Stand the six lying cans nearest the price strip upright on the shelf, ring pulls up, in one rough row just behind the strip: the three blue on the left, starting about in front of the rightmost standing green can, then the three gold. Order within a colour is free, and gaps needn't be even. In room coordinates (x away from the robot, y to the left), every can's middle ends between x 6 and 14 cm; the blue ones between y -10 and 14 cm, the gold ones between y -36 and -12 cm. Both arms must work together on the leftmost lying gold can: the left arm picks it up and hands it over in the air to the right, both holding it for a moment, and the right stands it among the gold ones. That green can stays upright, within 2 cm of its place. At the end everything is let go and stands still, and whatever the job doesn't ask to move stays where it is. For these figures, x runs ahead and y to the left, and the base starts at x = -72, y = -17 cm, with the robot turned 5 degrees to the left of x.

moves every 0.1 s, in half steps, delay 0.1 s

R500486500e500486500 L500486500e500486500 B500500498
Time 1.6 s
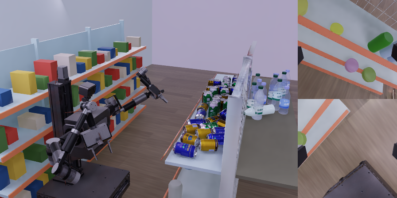C520 R439722624530595490413523456082e393706569 L537706800573562471499459409082e506707891 E500512

R503472501e502474499 L499472498e500470500
R503468501e502468499 L499466498e502464499
R503468503e505466496 L498468501e504462500
R503468503e508464493 L497468499e508460503
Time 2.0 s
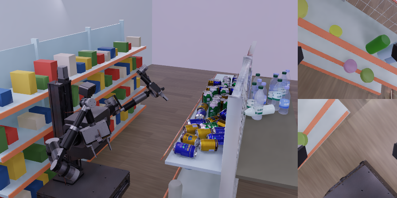C520 R438716624531595490413523456082e392702570 L538701800573562472500459409082e505703891 E500512

R503464501e506460493 L499464498e509456501
R503464501e506460493 L499466498e507458502
R503464503e505462496 L499466498e505458502
R503468503e506462493 L500466500e507458502
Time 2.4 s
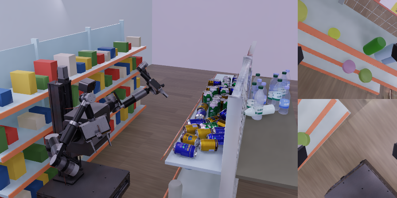C520 R438708624531595490413523456082e392694570 L538693799573562472499459409082e505695891 E500512

R503464501e506460493 L497466499e507458502
R503464501e507462495 L497466499e507458502
R503466503e506464493 L499466498e507458502
R503466503e506460493 L499466498e509456501
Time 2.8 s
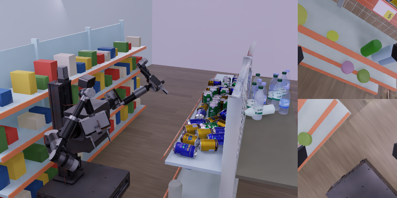C520 R438701624530595490413523456082e392687570 L537686799573562471499459409082e505689891 E500512

R503466501e506462493 L500464500e507458502
R503464501e505462496 L500466500e505458502
R503466501e506464493 L497466499e507460502
R503464503e506462493 L497464499e507456502
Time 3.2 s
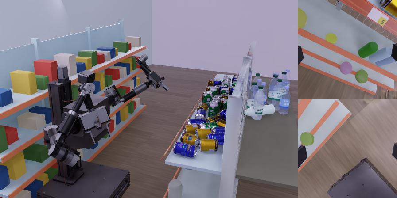C520 R438694624531595490413523456082e392680570 L538679800573562471499459409082e505682891 E500512

R505468502e508462493 L500466500e508458503
R503480501e508474493 L500480500e510470503
R503480501e506474493 L499480498e509470501
R503472503e506468493 L499472498e507464502
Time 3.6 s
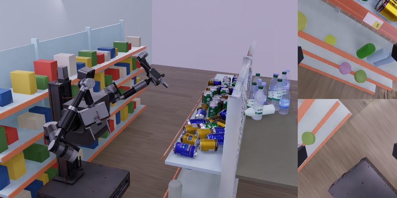C520 R438690624530595490413523456082e392675570 L537675799573562471499459409082e505676891 E500512

R503464503e507460495 L499466498e507458502
R504466500e506462493 L499466498e509458501
R503464501e506460493 L499464498e509456501
R503464503e507460495 L498466501e507458502
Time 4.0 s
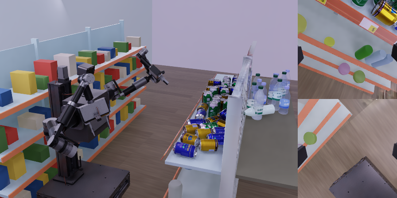C520 R438683624530595490413523456082e392669570 L538668799573562471499459409082e505670891 E500512

R503466503e508462493 L498466501e508458503
R503464501e506460493 L499464498e507454502
R503466501e506462493 L499466498e507456502
R503466503e505462496 L499466498e507458502
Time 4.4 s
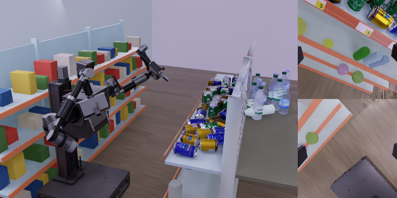C520 R438675624531595490413523456082e392661570 L537660799573562471499459409082e506662891 E500512

R503466503e506462493 L500466500e507458502
R503464501e506460493 L500464500e507456502
R503464501e506462493 L497464499e506458500
R503464501e505464496 L499466498e506458500
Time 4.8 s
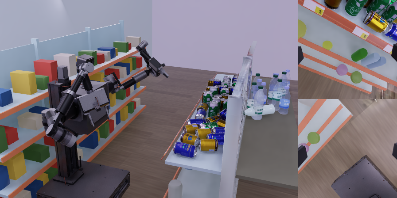C520 R438668624531595490413523456082e392654570 L538653800573562471499459409082e506655891 E500512

R503466503e506464493 L499468498e507460502
R503466503e506462493 L499466498e507456502
R503466501e505462496 L499464498e504458500
R503472501e506470493 L500472500e507466502
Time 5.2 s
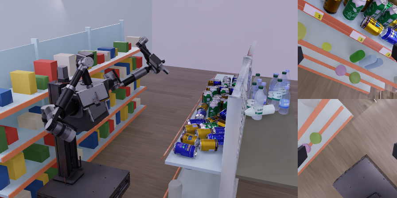C520 R438662624531595490413523456082e392648570 L538647799573562472500459409082e505649891 E500512

R503484503e506480493 L497484499e507478502
R503498503e506492493 L497496499e509488501
Re506496493 Le510490503
Re508496493 Le508490503
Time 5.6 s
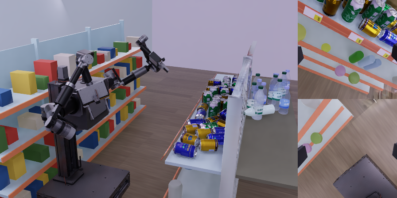C520 R438659624531595490413523456082e392645570 L538644799573562471499459409082e505646891 E500512

Re508496493 Le509490501
Re506494493 Le509492501
hold
hold
R502504499 L500506500
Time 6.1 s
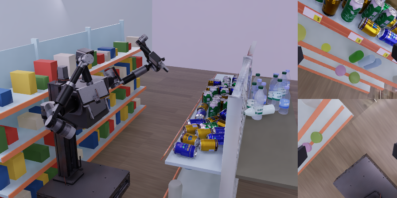C520 R438659624530595490413523456082e392644570 L537644799573562471499459409082e506645891 E500512

R500504500 L500504500
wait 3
B505501500
B510502500
B514503500
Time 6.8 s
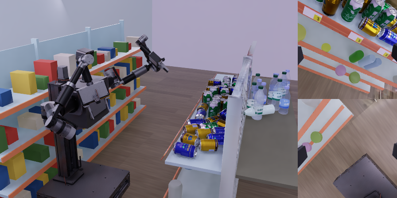C520 R439659624530595490413523456082e393645569 L538644799573562471498460409082e507646890 E500512

B518504501
B519504501
B519504501
B520505500
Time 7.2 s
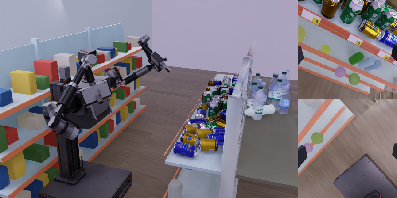C520 R443659623530595490413523456082e397645568 L542644798573562471498460409082e511646890 E500512

B520505500
B520505500
B520505501
B519505501
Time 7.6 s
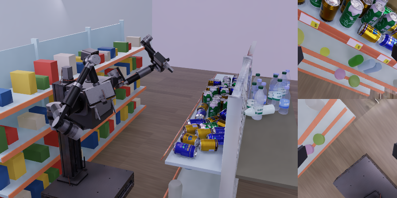C520 R448659622530595490413523456082e401645567 L547644797573562471498460409082e515646889 E500512

B519505501
B519505501
B519505501
B520505501
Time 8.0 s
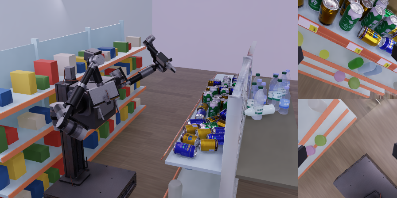C520 R453659622530595490413523456082e406645567 L551644796573562471499460409082e520646888 E500512

B520505501
B520505501
B520505501
B519505501
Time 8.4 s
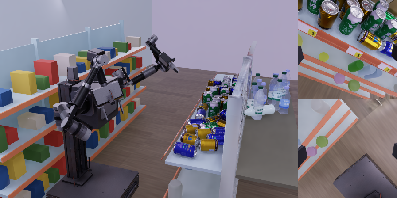C520 R458659621530595490413523456082e412645566 L557644796573562471499460409082e525646887 E500512

B519505500
B519505501
B519505501
B520505501
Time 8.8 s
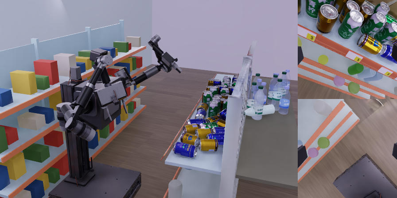C520 R463659620530595490413523456082e417645565 L561644795573562471499460409082e530646887 E500512

B520505501
B520505501
B520505501
B519505501
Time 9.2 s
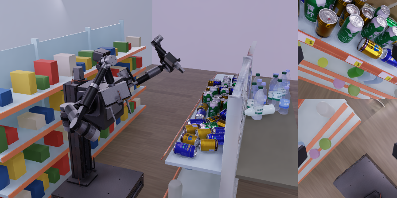C520 R469659619530595491414523455082e423645564 L567644794573562472499460409082e535646886 E500512

B519505501
B519505501
B520505501
B520505500
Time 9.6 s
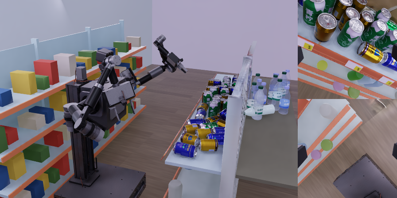C520 R474659619530595491414523455082e427645563 L571644794573562472499460409082e540646885 E500512

B520505500
B520505501
B519505501
B519504501
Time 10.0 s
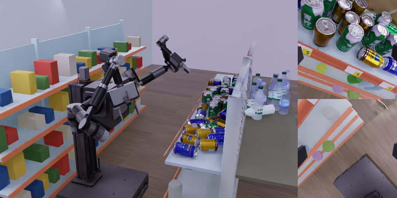C520 R479659618530595491414523455082e433645563 L576644793573562472499460409082e545646885 E500512

B519504501
B519505501
B520505501
B520505501
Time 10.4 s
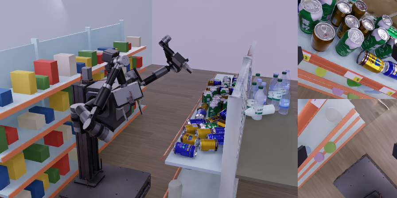C520 R484659617530595491414523455082e438645562 L582644792573562472499460409082e550646884 E500512

B520505501
B520505500
B519505501
B519505501
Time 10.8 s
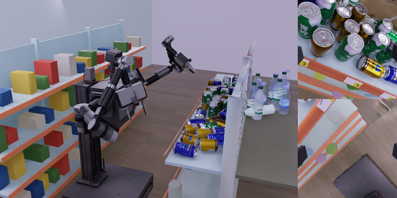C520 R490659616530595491414523455082e444645561 L587644792573562472499460409082e555646883 E500512

B519505501
B519505501
B520505501
B520505501
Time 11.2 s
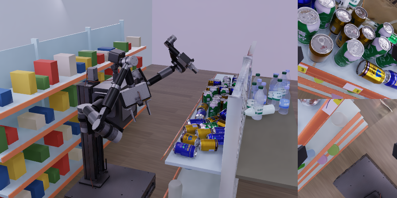C520 R495659615530595491414523455082e449645560 L592644791573562472499460409082e560646883 E500512

B520505501
B515504500
B510503500
B505502500
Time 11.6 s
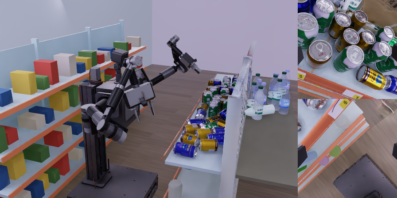C520 R499659615530595491414523455082e453645559 L596644791573562472499460409082e563646882 E500512

hold
hold
hold
E465614
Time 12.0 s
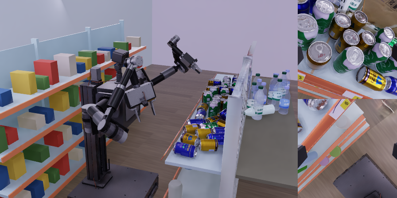C520 R500659615530595491414523455082e454645559 L597644790573562472499460409082e564646882 E499514

E465614
E488569
E499517
hold
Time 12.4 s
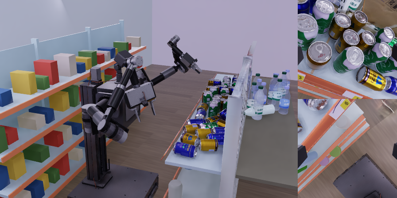C520 R500659615530595491414523455082e454645559 L597644790573562472499460409082e564646882 E493534

hold
R514502502506494504490 L495508482496490509500
R529504503511488508490 L492516466489482519500
R555512506518482513500 L486526437484470531500
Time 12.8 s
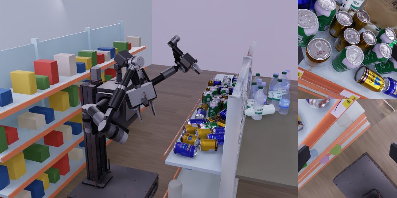C520 R502660615529596494415523453075e455647560 L596646789572565474507457410082e566644878 E493534

R574518509526476516500 L482534415480460539500
R587524508528474520500 L478538399481460541500
R594528508528472520500 L477540397479458542500
R598532508527474518500 L476542395478458540500
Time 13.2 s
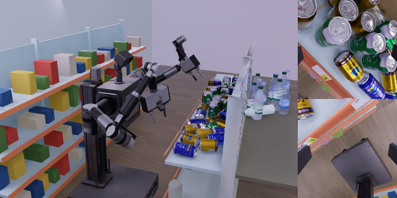C520 R518663617516597517423523441074e465654562 L592653771556581482546451426082e572637858 E493534

R600534508524476517500 L476544391480462539500
R600536508521480514500 L476548387481464539500
R602538507518482513500 L474550383482464536500
R595538506514486511500 L474550383486470530500
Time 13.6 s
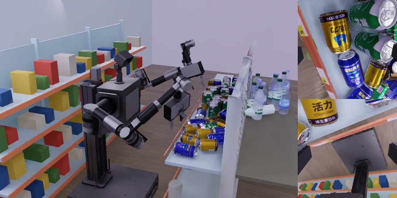C520 R540671618500594535431525432074e479659570 L587663747536592482579460454082e576636837 E493534

R588536505512490510500 L476550387489476526500
R564526503508492507500 L482538415491484518500
R543516505504496504500 L486528442494490510500
R520508503 L492514471498496505500
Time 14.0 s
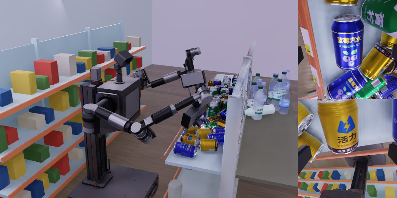C520 R557678618492591541435526429074e489657580 L583672726523595479591471470082e577640821 E493534

R504502503 L499502494
L500500500
hold
hold
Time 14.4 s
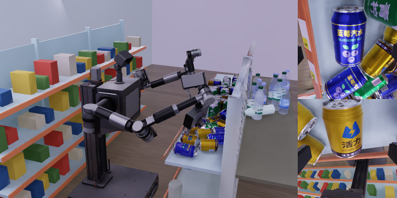C520 R558678618491590542435526429074e491657582 L582673723522595478592473472082e577641818 E493534

R499502507504496503500 L502508490
R498506514506494504500 L501518479
R499524521505492506500 L502540468
R503540523506490508500 L506558459
R507554523505492506500 L511570463
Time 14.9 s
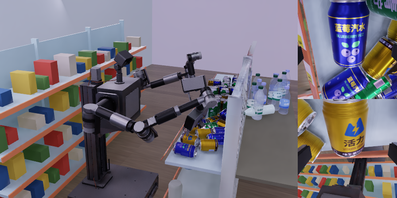C520 R558682621486588545438527427074e493659583 L583679718522595478592473471082e577643815 E493534

R511562521504496504500 L514576470
R511558517 L518576482
R509554513 L518574491
R506538508 L512552496
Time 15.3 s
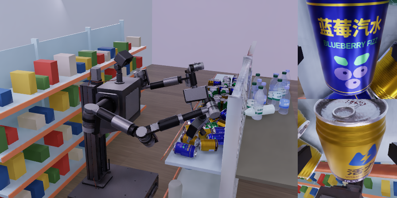C520 R560694626482586547439528426074e495666584 L586695712522595478592473471082e578651812 E493534

R502522504 L508532503
R501510502500498500477 L505516502500500500469
R501504502500498500477 L503506501500500500469
R501500502500500500487 L500502500500500500486
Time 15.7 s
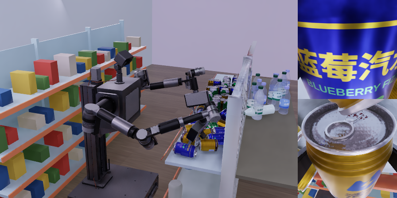C520 R561698627482586547440528425065e495669584 L588701712522595478592473472066e579655813 E493534

R500500500500500500487 L500500500500500500486
R500500500500500500487 L500500500500500500486
hold
R492480502499498498490 L489488501504504496490
R482458505 L481474503508506489490
R478448505499488476490 L481468503520516477490
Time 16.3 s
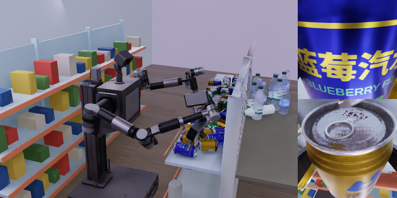C520 R560696627482587546440527425065e494669583 L587700713523595481591471470066e578653811 E493534

R475444504497476454490 L485466501529524465490
R479468499493470445490 L489472496535528458490
R490492494493470441490 L494478496538532456490
R491496491494470443490 L496480496538532456490
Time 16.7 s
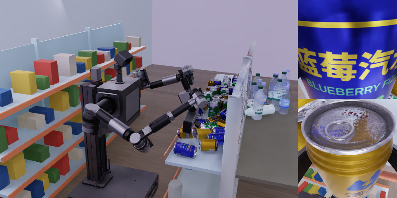C520 R557687628504591542468541415065e486671575 L584694713546589496574459446066e572642801 E493534

R488492490494468443490 L500478496537530454490
R487490491494468443490 L504476496537530454490
R487488491493470443490 L506476495538530456490
R484490490493470443490 L509474495538530456490
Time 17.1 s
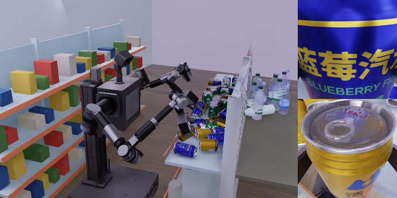C520 R555685627534584542510542410065e472682566 L585690712573568504543459419066e564632791 E493534

R484488490495470442490 L512474494538530456490
R482490491496468444490 L512476494538530456490
R482496491494468445490 L513476495538530456490
R485498492495472446490 L513484495535528458490
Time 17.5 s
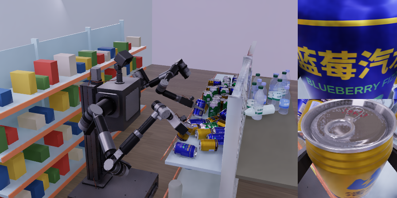C520 R553681626557564551549524416065e456698561 L588684711592539500510477403066e557625785 E493534

R485506492494474449490 L512494494534526460490
R488518495495482464490 L507512496525518474490
R492530497499488480490 L504526500514510484490e507522487
R497516499500494491490 L503518501505506493490e512522494
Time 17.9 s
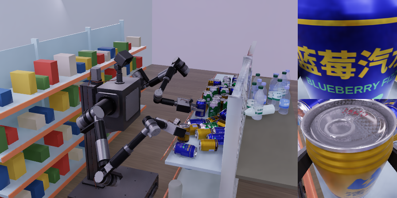C520 R550684625565545561568500427065e445715564 L590684710598514489489498401066e553623781 E493534

R500506500 L500510500
hold
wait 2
R497504499 L504504500
R496510497 L509510500
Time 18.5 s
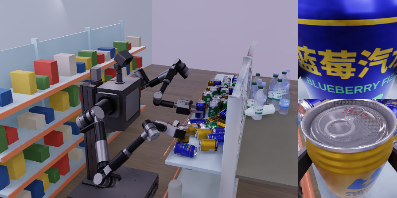C520 R550685625565545561568500427065e443718565 L590686709598514488488499401066e554625780 E493534

R496518496 L513520500
R494526496503500501490 L516528501
R496522497 L512522501e520534499
R499516498 L505514502502498499490e521532501
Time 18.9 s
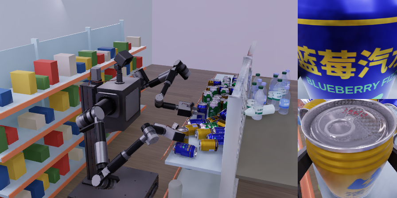C520 R549689624565544562568501427065e441721566 L593690709598514488488499401066e555628780 E493534

R500506500500500500514 L500510500501498502514
R498502501500500500512 L499506498501500502511
hold
hold
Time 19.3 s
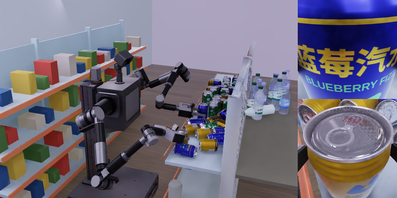C520 R549690624565544562568501427077e441722566 L594691710598514489489500401077e557631780 E493534

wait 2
R503484501 L473494505
R503470501 L446488509498498501500
R504446504497502499500 L411478518491494509500
R509428509496504500500 L385468529486488516500e489506483
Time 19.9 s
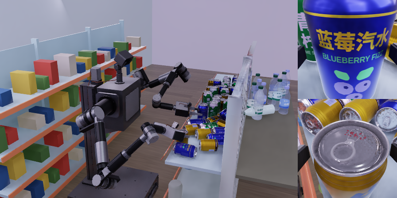C520 R549683625566544561568501427077e445716565 L583689713598516492492497400077e557631779 E493534

R523422520491510505500 L405472542473478531500e513520503
R534422532487516509500 L431478555461470547500
R541458546478522514500 L474484558457464551500
R545492558471528517500 L506488555456462554500
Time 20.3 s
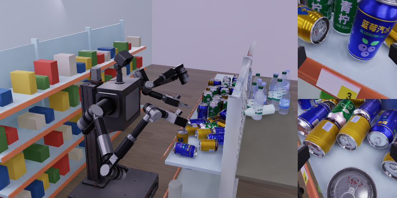C520 R555671629568553550560499420077e456700562 L567684722592540503513476404077e559634781 E493534

R530506568469528518500 L529490553457462553505
R514514580471528517500 L544490552457462551505
R502516582471528517500 L557492550457462551500
R494516586471526517500 L565492548458460553500
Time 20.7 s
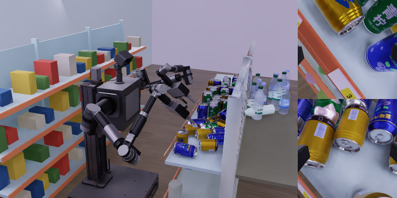C520 R560676644566573516537486408077e479676571 L575682734562578506557460428081e573644802 E493534

R492514581474522515500 L570494545458462550500
R487512576478520514500 L574492543459464548500
R489510557482516509500 L563492535468470539500
R491506540488508506500 L549496525477478530500
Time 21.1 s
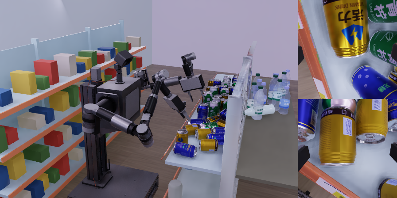C520 R558679658560580494525475407077e496662586 L588680742534594495583467455081e580653820 E493534

R497500520495504503500 L524500512488488515500
R501500506e511508512 L506500504
Re505512506
hold
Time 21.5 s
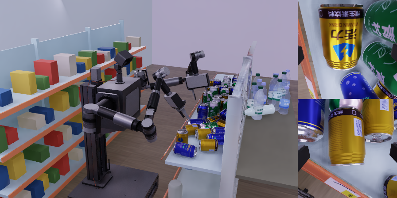C520 R557679661558581489522471407077e501659593 L593680745525596489589472464081e581657826 E493534

hold
hold
R498512496 L495508491
R495526491 L491516482502502499500
R496552484501498502500 L493540477502504499500
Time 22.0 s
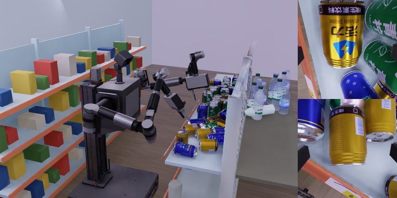C520 R557681661558581489523471407077e501661592 L592681744525596489589473464081e582658825 E493534

R499572480e491576482 L495560473
R516574483e495580491 L505570484501502502500
R530572494 L513572495
R529544496 L512554501
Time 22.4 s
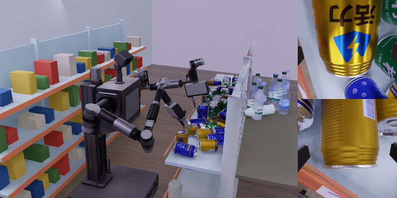C520 R559695658558581490524472407077e499673589 L592694739525596489588473462081e582664824 E493534

R522522500 L509534504
R512508501501498502474e507532514 L505516502500502500469
R504502500501498502474e507534514 L503506501500502500469
R502502504502500499487 L501502502500500500486
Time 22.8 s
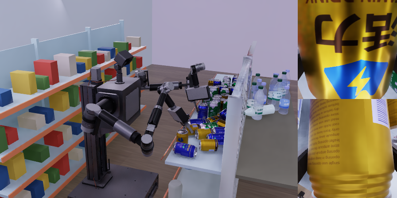C520 R564699657557582491525472407065e499679590 L594700739525596489588472462065e582669826 E493534

R498500501500500500486 L500500500502500499486
R500500500500500500486 L500500500502500499486
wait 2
R488478506 L498488501
R477456512498500501490 L494476501498500501490
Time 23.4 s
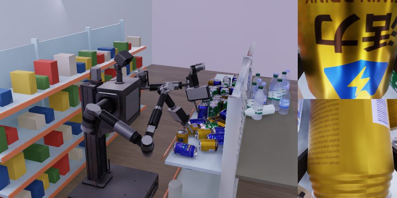C520 R562699657556582490524472407066e500678591 L594700740525596490588473461065e582668826 E493534

R465426493491494509490 L486454498489496501490
R453404474483488515490 L482436496484492499490
R469428466471478526490 L481436494471486501490
R488462463459470539490 L482442491459482503490
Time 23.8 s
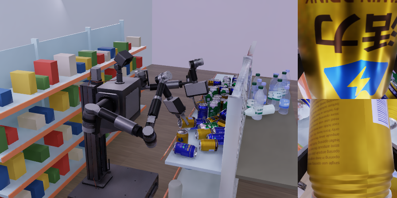C520 R555685655549586486535466413066e502667594 L591690739525595481590470468065e582667827 E493534

R497478468456470542490 L486456489456482502490
R498486474457468542490 L490464489456480502490
R498490479454468542490e527468562 L495466489456480502490
R502494481454470542490e531484570 L499464489454480503490
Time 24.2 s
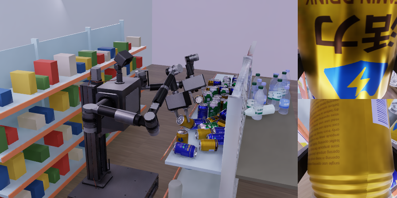C520 R553680647525590464567457439066e504652601 L588680735528584454593465493065e583673836 E493534

R503498489457468542490 L500464487454480503490
R502498486457468542490 L503462487456480502490
R503498483455468543490e519488555 L503462487456480502490
R503500485455468543490e521504554 L504462487456480502490
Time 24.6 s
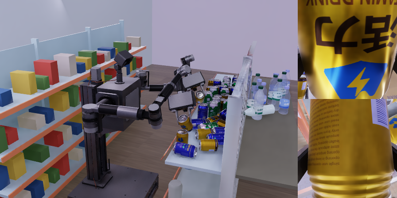C520 R553679642507576435593471477066e510648615 L589670732538562431593470524065e581684845 E493534

R503510489458468541490 L504468487459484503490
R503512485457470540490 L503470489463486503490
R503522492472478528490e519568524 L503480492475488504490
R499534498484488517490 L503484492483492502490
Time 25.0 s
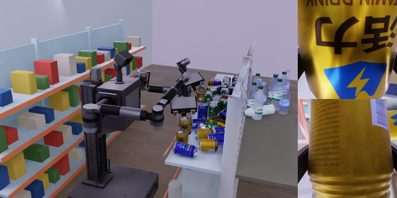C520 R554682639504555417600496502066e514655623 L590664729545543422589481541065e579693848 E493534

R499520498493494508490 L502490495491496500490
R501506502
hold
hold
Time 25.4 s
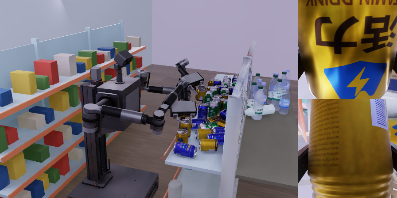C520 R554684639504553415600500505066e515661625 L590662729547540421588483544065e579694848 E493534

hold
R501514502
R502526504
R501528502499500498490
R500526500
R500516500500500500514
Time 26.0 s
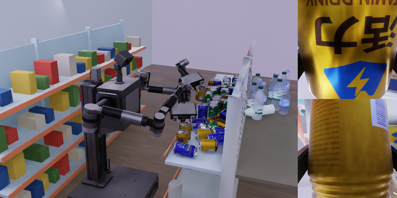C520 R554689639505553415600499505066e515664625 L590662729547540421588483544065e579694848 E493534

R500506500500500500512
hold
hold
hold
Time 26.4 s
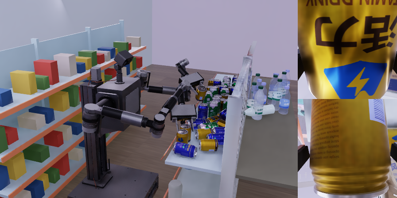C520 R554690639505552415600499505078e516665626 L590662729547540421588483544065e579694847 E493534

hold
R498480519 L492494493
R498460539503502501500 L484488486
R497426560514512497500 L470476468
R495400574524522494500e496402572 L459470456
R494396564538534492500e487394558 L450470438
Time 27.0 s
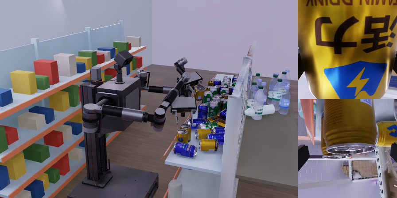C520 R553679649500558419600498498078e516658633 L586659724547540421588483544065e581690841 E493534

R493398544548544489500 L447472426
R496414527554550486500 L449482421
R497426513559552488500 L451490417
R503434510559550488505e469424473 L454502413499502498490
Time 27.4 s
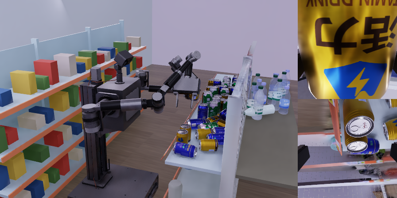C520 R552657658482587455591497458078e512638640 L574655706547540421588483544065e582680821 E493534

R506442512559552488505e468434460 L457508412
R514448518557554489500 L463518413
R525456528557552489500 L467522413
R537468542557548489500 L472526422
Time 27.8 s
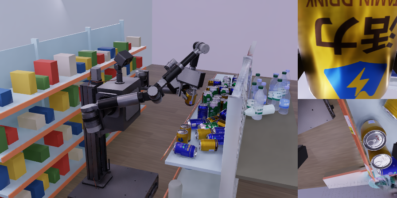C520 R555648662482598499571512431082e508631634 L568657690547539421588483544065e579677807 E493534

R545478549554548488500 L476526431
R540490543542536490500e510548459 L484520450
R532500533529524494500e508540467 L490514467
R518504513513512498500 L496506484
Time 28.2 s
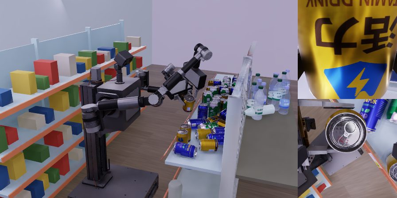C520 R564644672496592538549535420082e509637626 L563661677547539421588482544065e576677797 E493534

R504502503 L498502496
R500500500
hold
R496510500
R494520501
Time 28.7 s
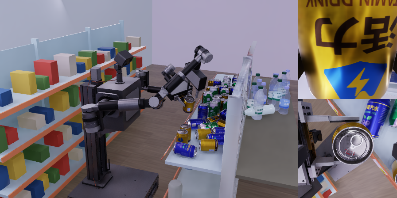C520 R565645673498591541546537420082e510641624 L563662676547539421588482544065e576677795 E493534

R492540506
R488558513
R491564518
R495562521e505560479
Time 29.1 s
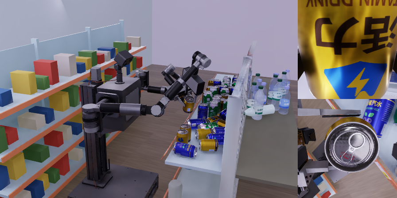C520 R563654675498591541547537420082e512652623 L563662676547539421588482544065e576677795 E493534

R497546517e501538479
R497528508
R498514505500502500469
R500504500500502500469
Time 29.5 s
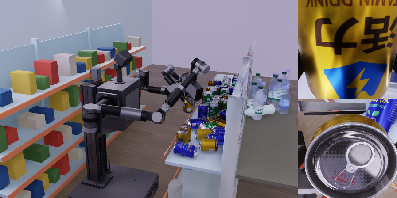C520 R562662678498591541546537420073e513659620 L563662676547539421588482544065e576677795 E493534

R500500500500500500487
R500500500500500500487
R500500500500500500487
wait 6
L500500500498500501514
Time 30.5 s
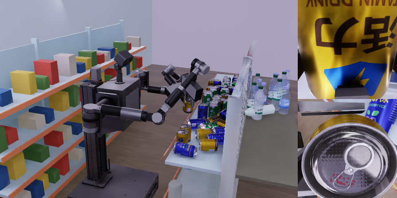C520 R562662678498591541546537420065e513660620 L563662676547539421588482544065e576677795 E493534

L500500500498500501512
hold
hold
hold
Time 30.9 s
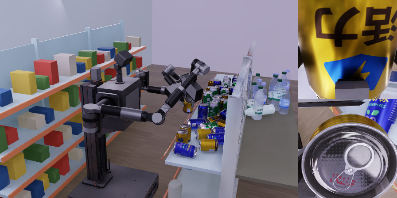C520 R562663678498591541546537419065e513660620 L563662675547538420588483544077e576677796 E493534

hold
L489488522
L476476541502500499500
L462464566512514492500
L451454588520528487500
R495496489497502499490 L477474561530542480500
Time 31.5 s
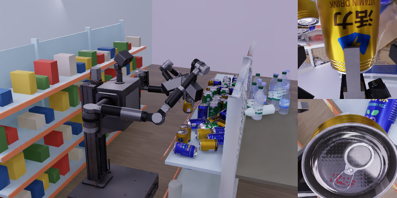C520 R562663678498591541546537419065e513660620 L556657686542542420591477535077e578673800 E493534

R489494479496504500490e492488475 L503498528541556475500
R481492463490510503490e486482464 L527518509544556476500
R475490446486514503490 L538528494542554476500
R469488435480520501490 L544538489542554476505
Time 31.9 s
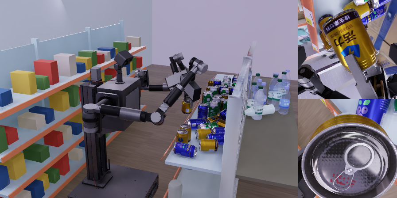C520 R559662672499593536541533415065e511658615 L557658692518561423588456485077e580668807 E493534

R465488426475524504490 L545540486542556476505
R468492429471526504490 L546542485544556476500
R471494434469530505490 L549542482544554476500
R475494446473528505490 L548542480542554477500
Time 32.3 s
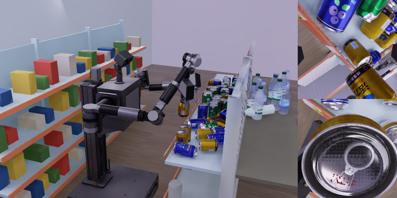C520 R552660657501599517523516404065e508653609 L567668690502583444561454435081e577661800 E493534

R480498456477524503490 L551542481542554477500
R487500471483516502490 L538534483532542479500
R493500481487510502490 L526524485524530486500
R498500492494506501490 L514512493514514493500
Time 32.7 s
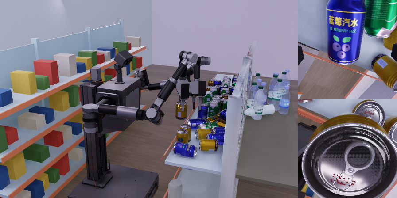C520 R548659649500600501507501400065e506649607 L576676687500595468525469408081e570651787 E493534

L503500496e495486498
L500500500e501492506
hold
hold
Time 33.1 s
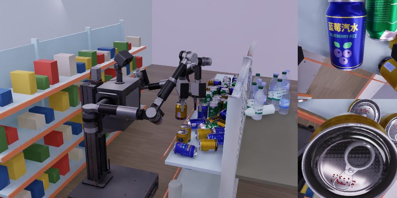C520 R547659648500600499505499400065e506649607 L577677686501596473521473406081e567649783 E493534

hold
L486508494498502505500
L471518488496504511500
L458542479495506516500
L448562473496508522500
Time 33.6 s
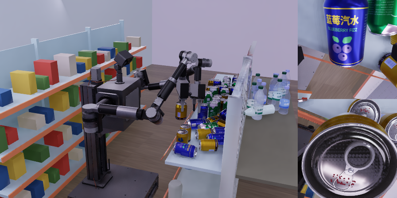C520 R547659648500600499505499400065e506649607 L572681684494595470521472406081e568653783 E493534

L467576474497508520500
L492584475497506513500e506548499
L503564485499504507500e503526501
L511540495
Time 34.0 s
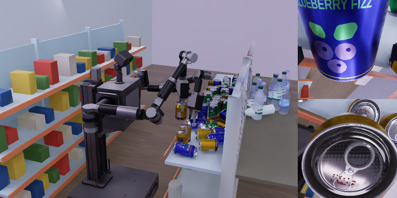C520 R547659648500600499505499400065e506649607 L567695679482593468519472406081e569662782 E493534

L507520496501500502469
L502506499501500502469
L500502500500500500486
L500502500500500500486
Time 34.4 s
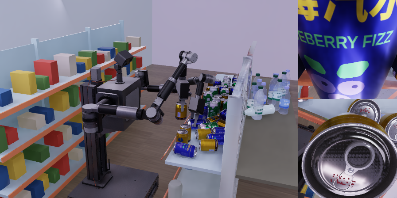C520 R547659648500600499505499400065e506649607 L569699678481593468520472406066e569664782 E493534

L500500500500500500486
hold
R506496504 L499470507
R513492507 L497440515
R521490514 L494404532501500493490
R528488519 L495380547503500487490
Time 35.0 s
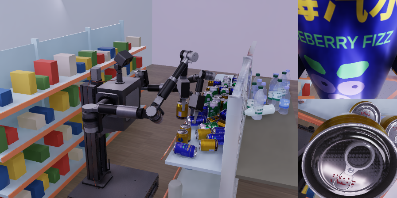C520 R550658649500600500505500400065e507646610 L568689682483594470519473405066e569657784 E493534

R537494528 L495390574505498475490
R544504538 L494412598508496462490e512418572
R537524542 L500460610511496452490e518434583
R532544540 L509500619515496441490
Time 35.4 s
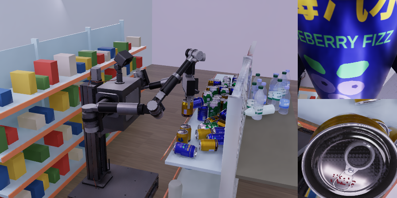C520 R558658655500600500505500400065e508644615 L566671698503597475515474404066e570643793 E493534

R522558529 L523512603516496435490
R513566520 L535512586517496433490
R506568512e506542486 L543514568519496432490
R504566507e503540483 L551512557521496431490
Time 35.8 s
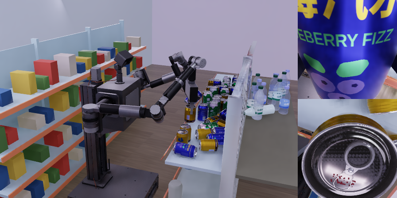C520 R562673662500600500505500400065e511652617 L573675721556582490507483402066e571634804 E493534

R503556501 L556514548520496429490
R503546501 L558518540520496429490
R500532500 L557536536518496435490
R500524500 L553556534517496437490
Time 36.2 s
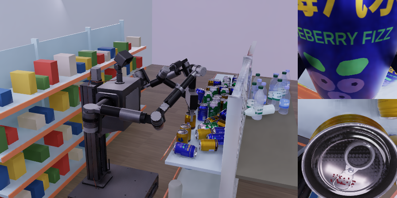C520 R563682662500600499505499400065e512658615 L585678729587549501505493400066e568629802 E493534

R500512500 L534562523514498461490
L514564511508498485490
L504532503502498495490
L500508500
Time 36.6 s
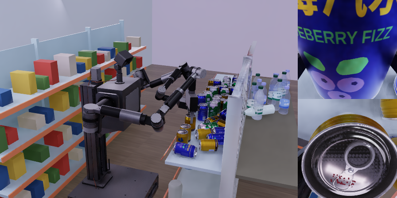C520 R563684663500600499505499400065e512660614 L592689734597525506506499400066e566633794 E493534

hold
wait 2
R500512500 L499512498
R501526497 L498524496502502499490
R501530497 L498528496
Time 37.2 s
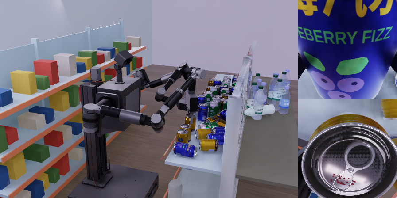C520 R563686662500600499505499400065e512662614 L592692733597525506506500400066e567635792 E493534

R499526498 L497526499
R500514500501498502514 L497514499500500500514
R500506500501498502512 L500506500500500500511
hold
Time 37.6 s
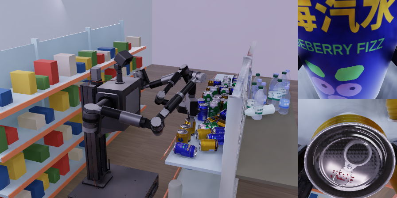C520 R563690662499600500506500400076e512665613 L591696733597524505505500400076e567638791 E493534

hold
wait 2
R504472500 L491496500
R508444498 L481492498
R513406482501504502500 L469480496
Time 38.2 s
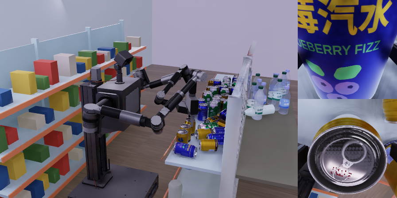C520 R564686662499600500506500400077e511661614 L590695733597524506506500400077e566637790 E493534

R519380466502508504500 L458472497
R511418425504518504500 L455456496497500499500
R502464385508524507500 L453440495496500500500
R492508365510526511505 L463428494494502501500
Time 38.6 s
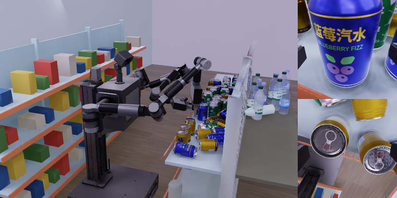C520 R566668646495600504494504400077e507647611 L580686733597524506506498400077e563633788 E493534

R483532365511528512505 L475422495493502499500e489466514
R479542365511528512500 L487418500493500499500e493466522
R475542367510526511500 L496420500
R472542369508526512500 L502428499496500500500
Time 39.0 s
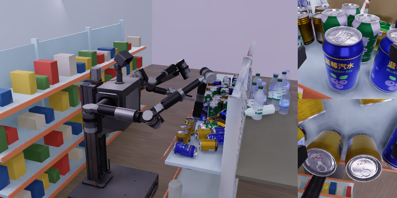C520 R562674621489599512477509403082e501650597 L576671732597525504505495400077e561626790 E493534

R470540370509526513500e454506436 L506440499494500501500
R475530398509522509500e462500452 L507456501
R481520427505516506500 L505470502497500499500
R490512462502508504500 L503486501
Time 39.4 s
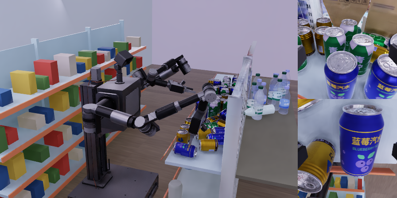C520 R556682596484596522459513410082e493652585 L578659732597525503505491401077e559620795 E493534

R497502490
hold
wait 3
R495516507503498505500
R487530514505498511500
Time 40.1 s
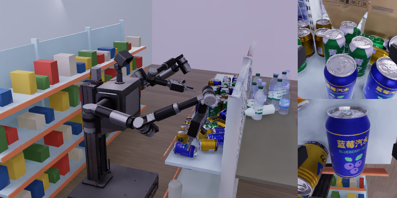C520 R555683595482596522458513410082e492655584 L578659732597525503505491401077e559620796 E493534

R488558515506498512500
R490580516505498511500
R497568511504500507500
R501546506
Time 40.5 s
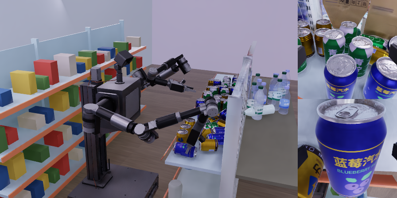C520 R553697598474593526458513410082e493662583 L578659732597525503505491401077e559620796 E493534

R502522504500500500469
R500508500500500500469
R500500500500500500487
R500500500500500500486
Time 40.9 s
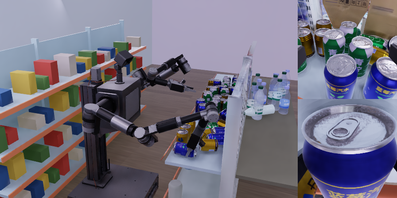C520 R553700598474593526457513410066e493665583 L578659732597525503505491401077e559620796 E493534

R500500500500500500486
hold
R496472497
R494444496
R494408505501496493490
R494382514502494486490
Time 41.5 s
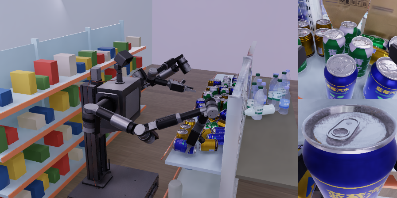C520 R552689598475593526458514410066e493659584 L578659732597525503505491401077e559620796 E493534

R501378538502488477490
R507384557502484470490
R515406578503482462490
R520422593504478455490
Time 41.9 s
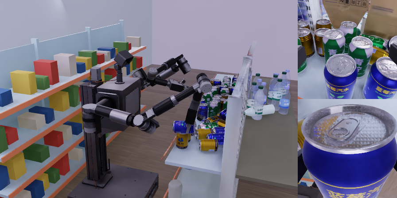C520 R553667607491596526470522407066e492650585 L578659732597525503505491401077e559620796 E493534

R524440600502476452490
R526456604504476451490
R526468608504474451490
R527474610504474451490
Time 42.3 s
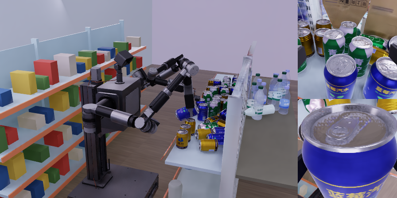C520 R560654633525592531501531405066e494656586 L578659732597525503505491401077e559620796 E493534

R525484611504474451490e512546505
R526492612504474451490e512554505
R526504608503474453490
R526512608504474451490
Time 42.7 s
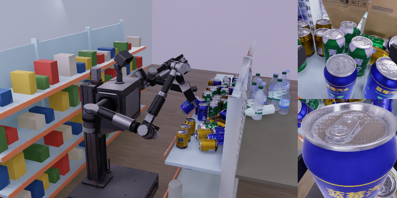C520 R566651654548578540528529409066e497666588 L578659732597525503505491401077e559620796 E493534

R525520611504474451490
R524528609505474453490
R525544606503476453490
R523560603504476455490
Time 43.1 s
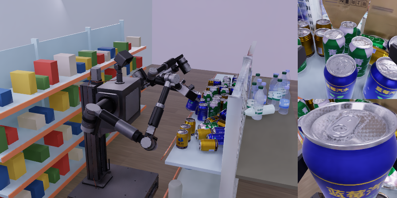C520 R573655678565554553555515418066e499686593 L578659732597525503505491401076e559620796 E493534

R516584584505480466490
R511606566502486474490e459620512
R507594537500492487490e459582499
R500576513499496498490
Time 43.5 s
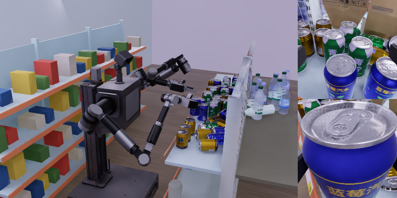C520 R577671696569536563567501426066e495710598 L578659732597525503505491401076e559620796 E493534

R500534504
R498510501
hold
hold
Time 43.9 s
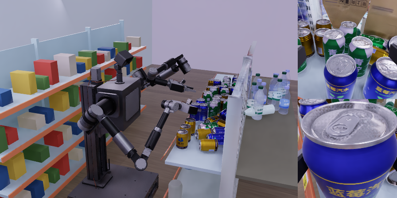C520 R577678697568535564568500427066e491717597 L578659732597525503505491401076e559620796 E493534

hold
R502506499
R503512496
R502522495
R500530496
R499524498
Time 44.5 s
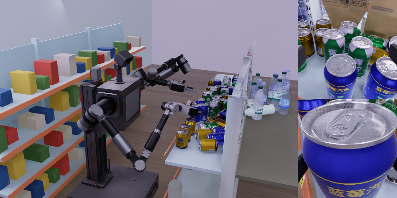C520 R577682696568535564568500427066e490718597 L578659732597525503505491401076e559620796 E493534

R500514500
R500508500502500499514e494498488
R500504500502500499512e495494485
R499504498
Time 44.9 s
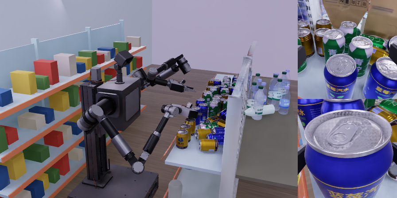C520 R578684696569534564568500427076e488720596 L578659732597525503505491401076e559620796 E493534

hold
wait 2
R495484494
R486466487
R477430476
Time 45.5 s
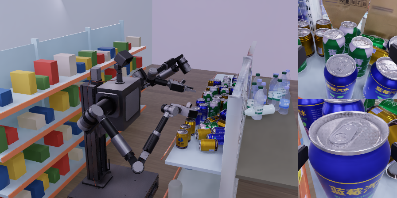C520 R577682695569534564568500427078e488717594 L578659732597525503505491401076e559620796 E493534

R469404471
R473390473498498496500e521410467
R477388478e521402471
R487414484
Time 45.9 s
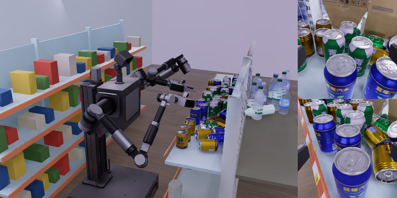C520 R570662690568534565569500428078e491704589 L578659732597525503505491401076e559620796 E493534

R494442492
R498472496
R500492500
hold
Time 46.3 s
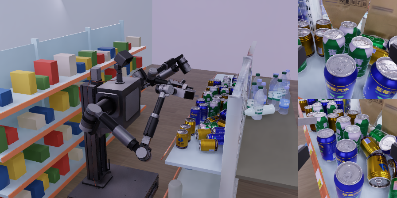C520 R569651688569534565569499428078e494695588 L578659732597525503505491401076e559620796 E493534

hold
hold
hold
hold
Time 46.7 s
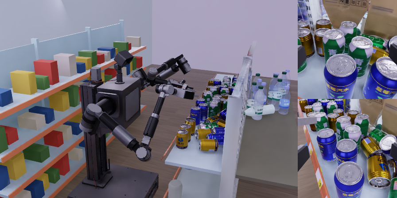C520 R569652688569534565569499428078e494695588 L578659732597525503505491401076e559620796 E493534

hold
hold
hold
hold
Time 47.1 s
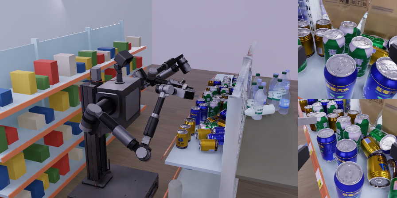C520 R569652688569534565569499428078e494695588 L578659732597525503505491401076e559620796 E493534

hold
hold
hold
hold
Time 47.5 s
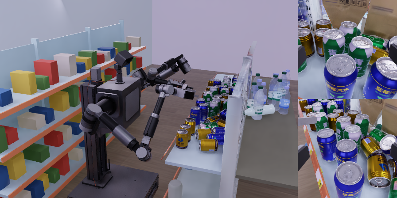C520 R569652688569534565569499428078e494695588 L578659732597525503505491401076e559620796 E493534

done
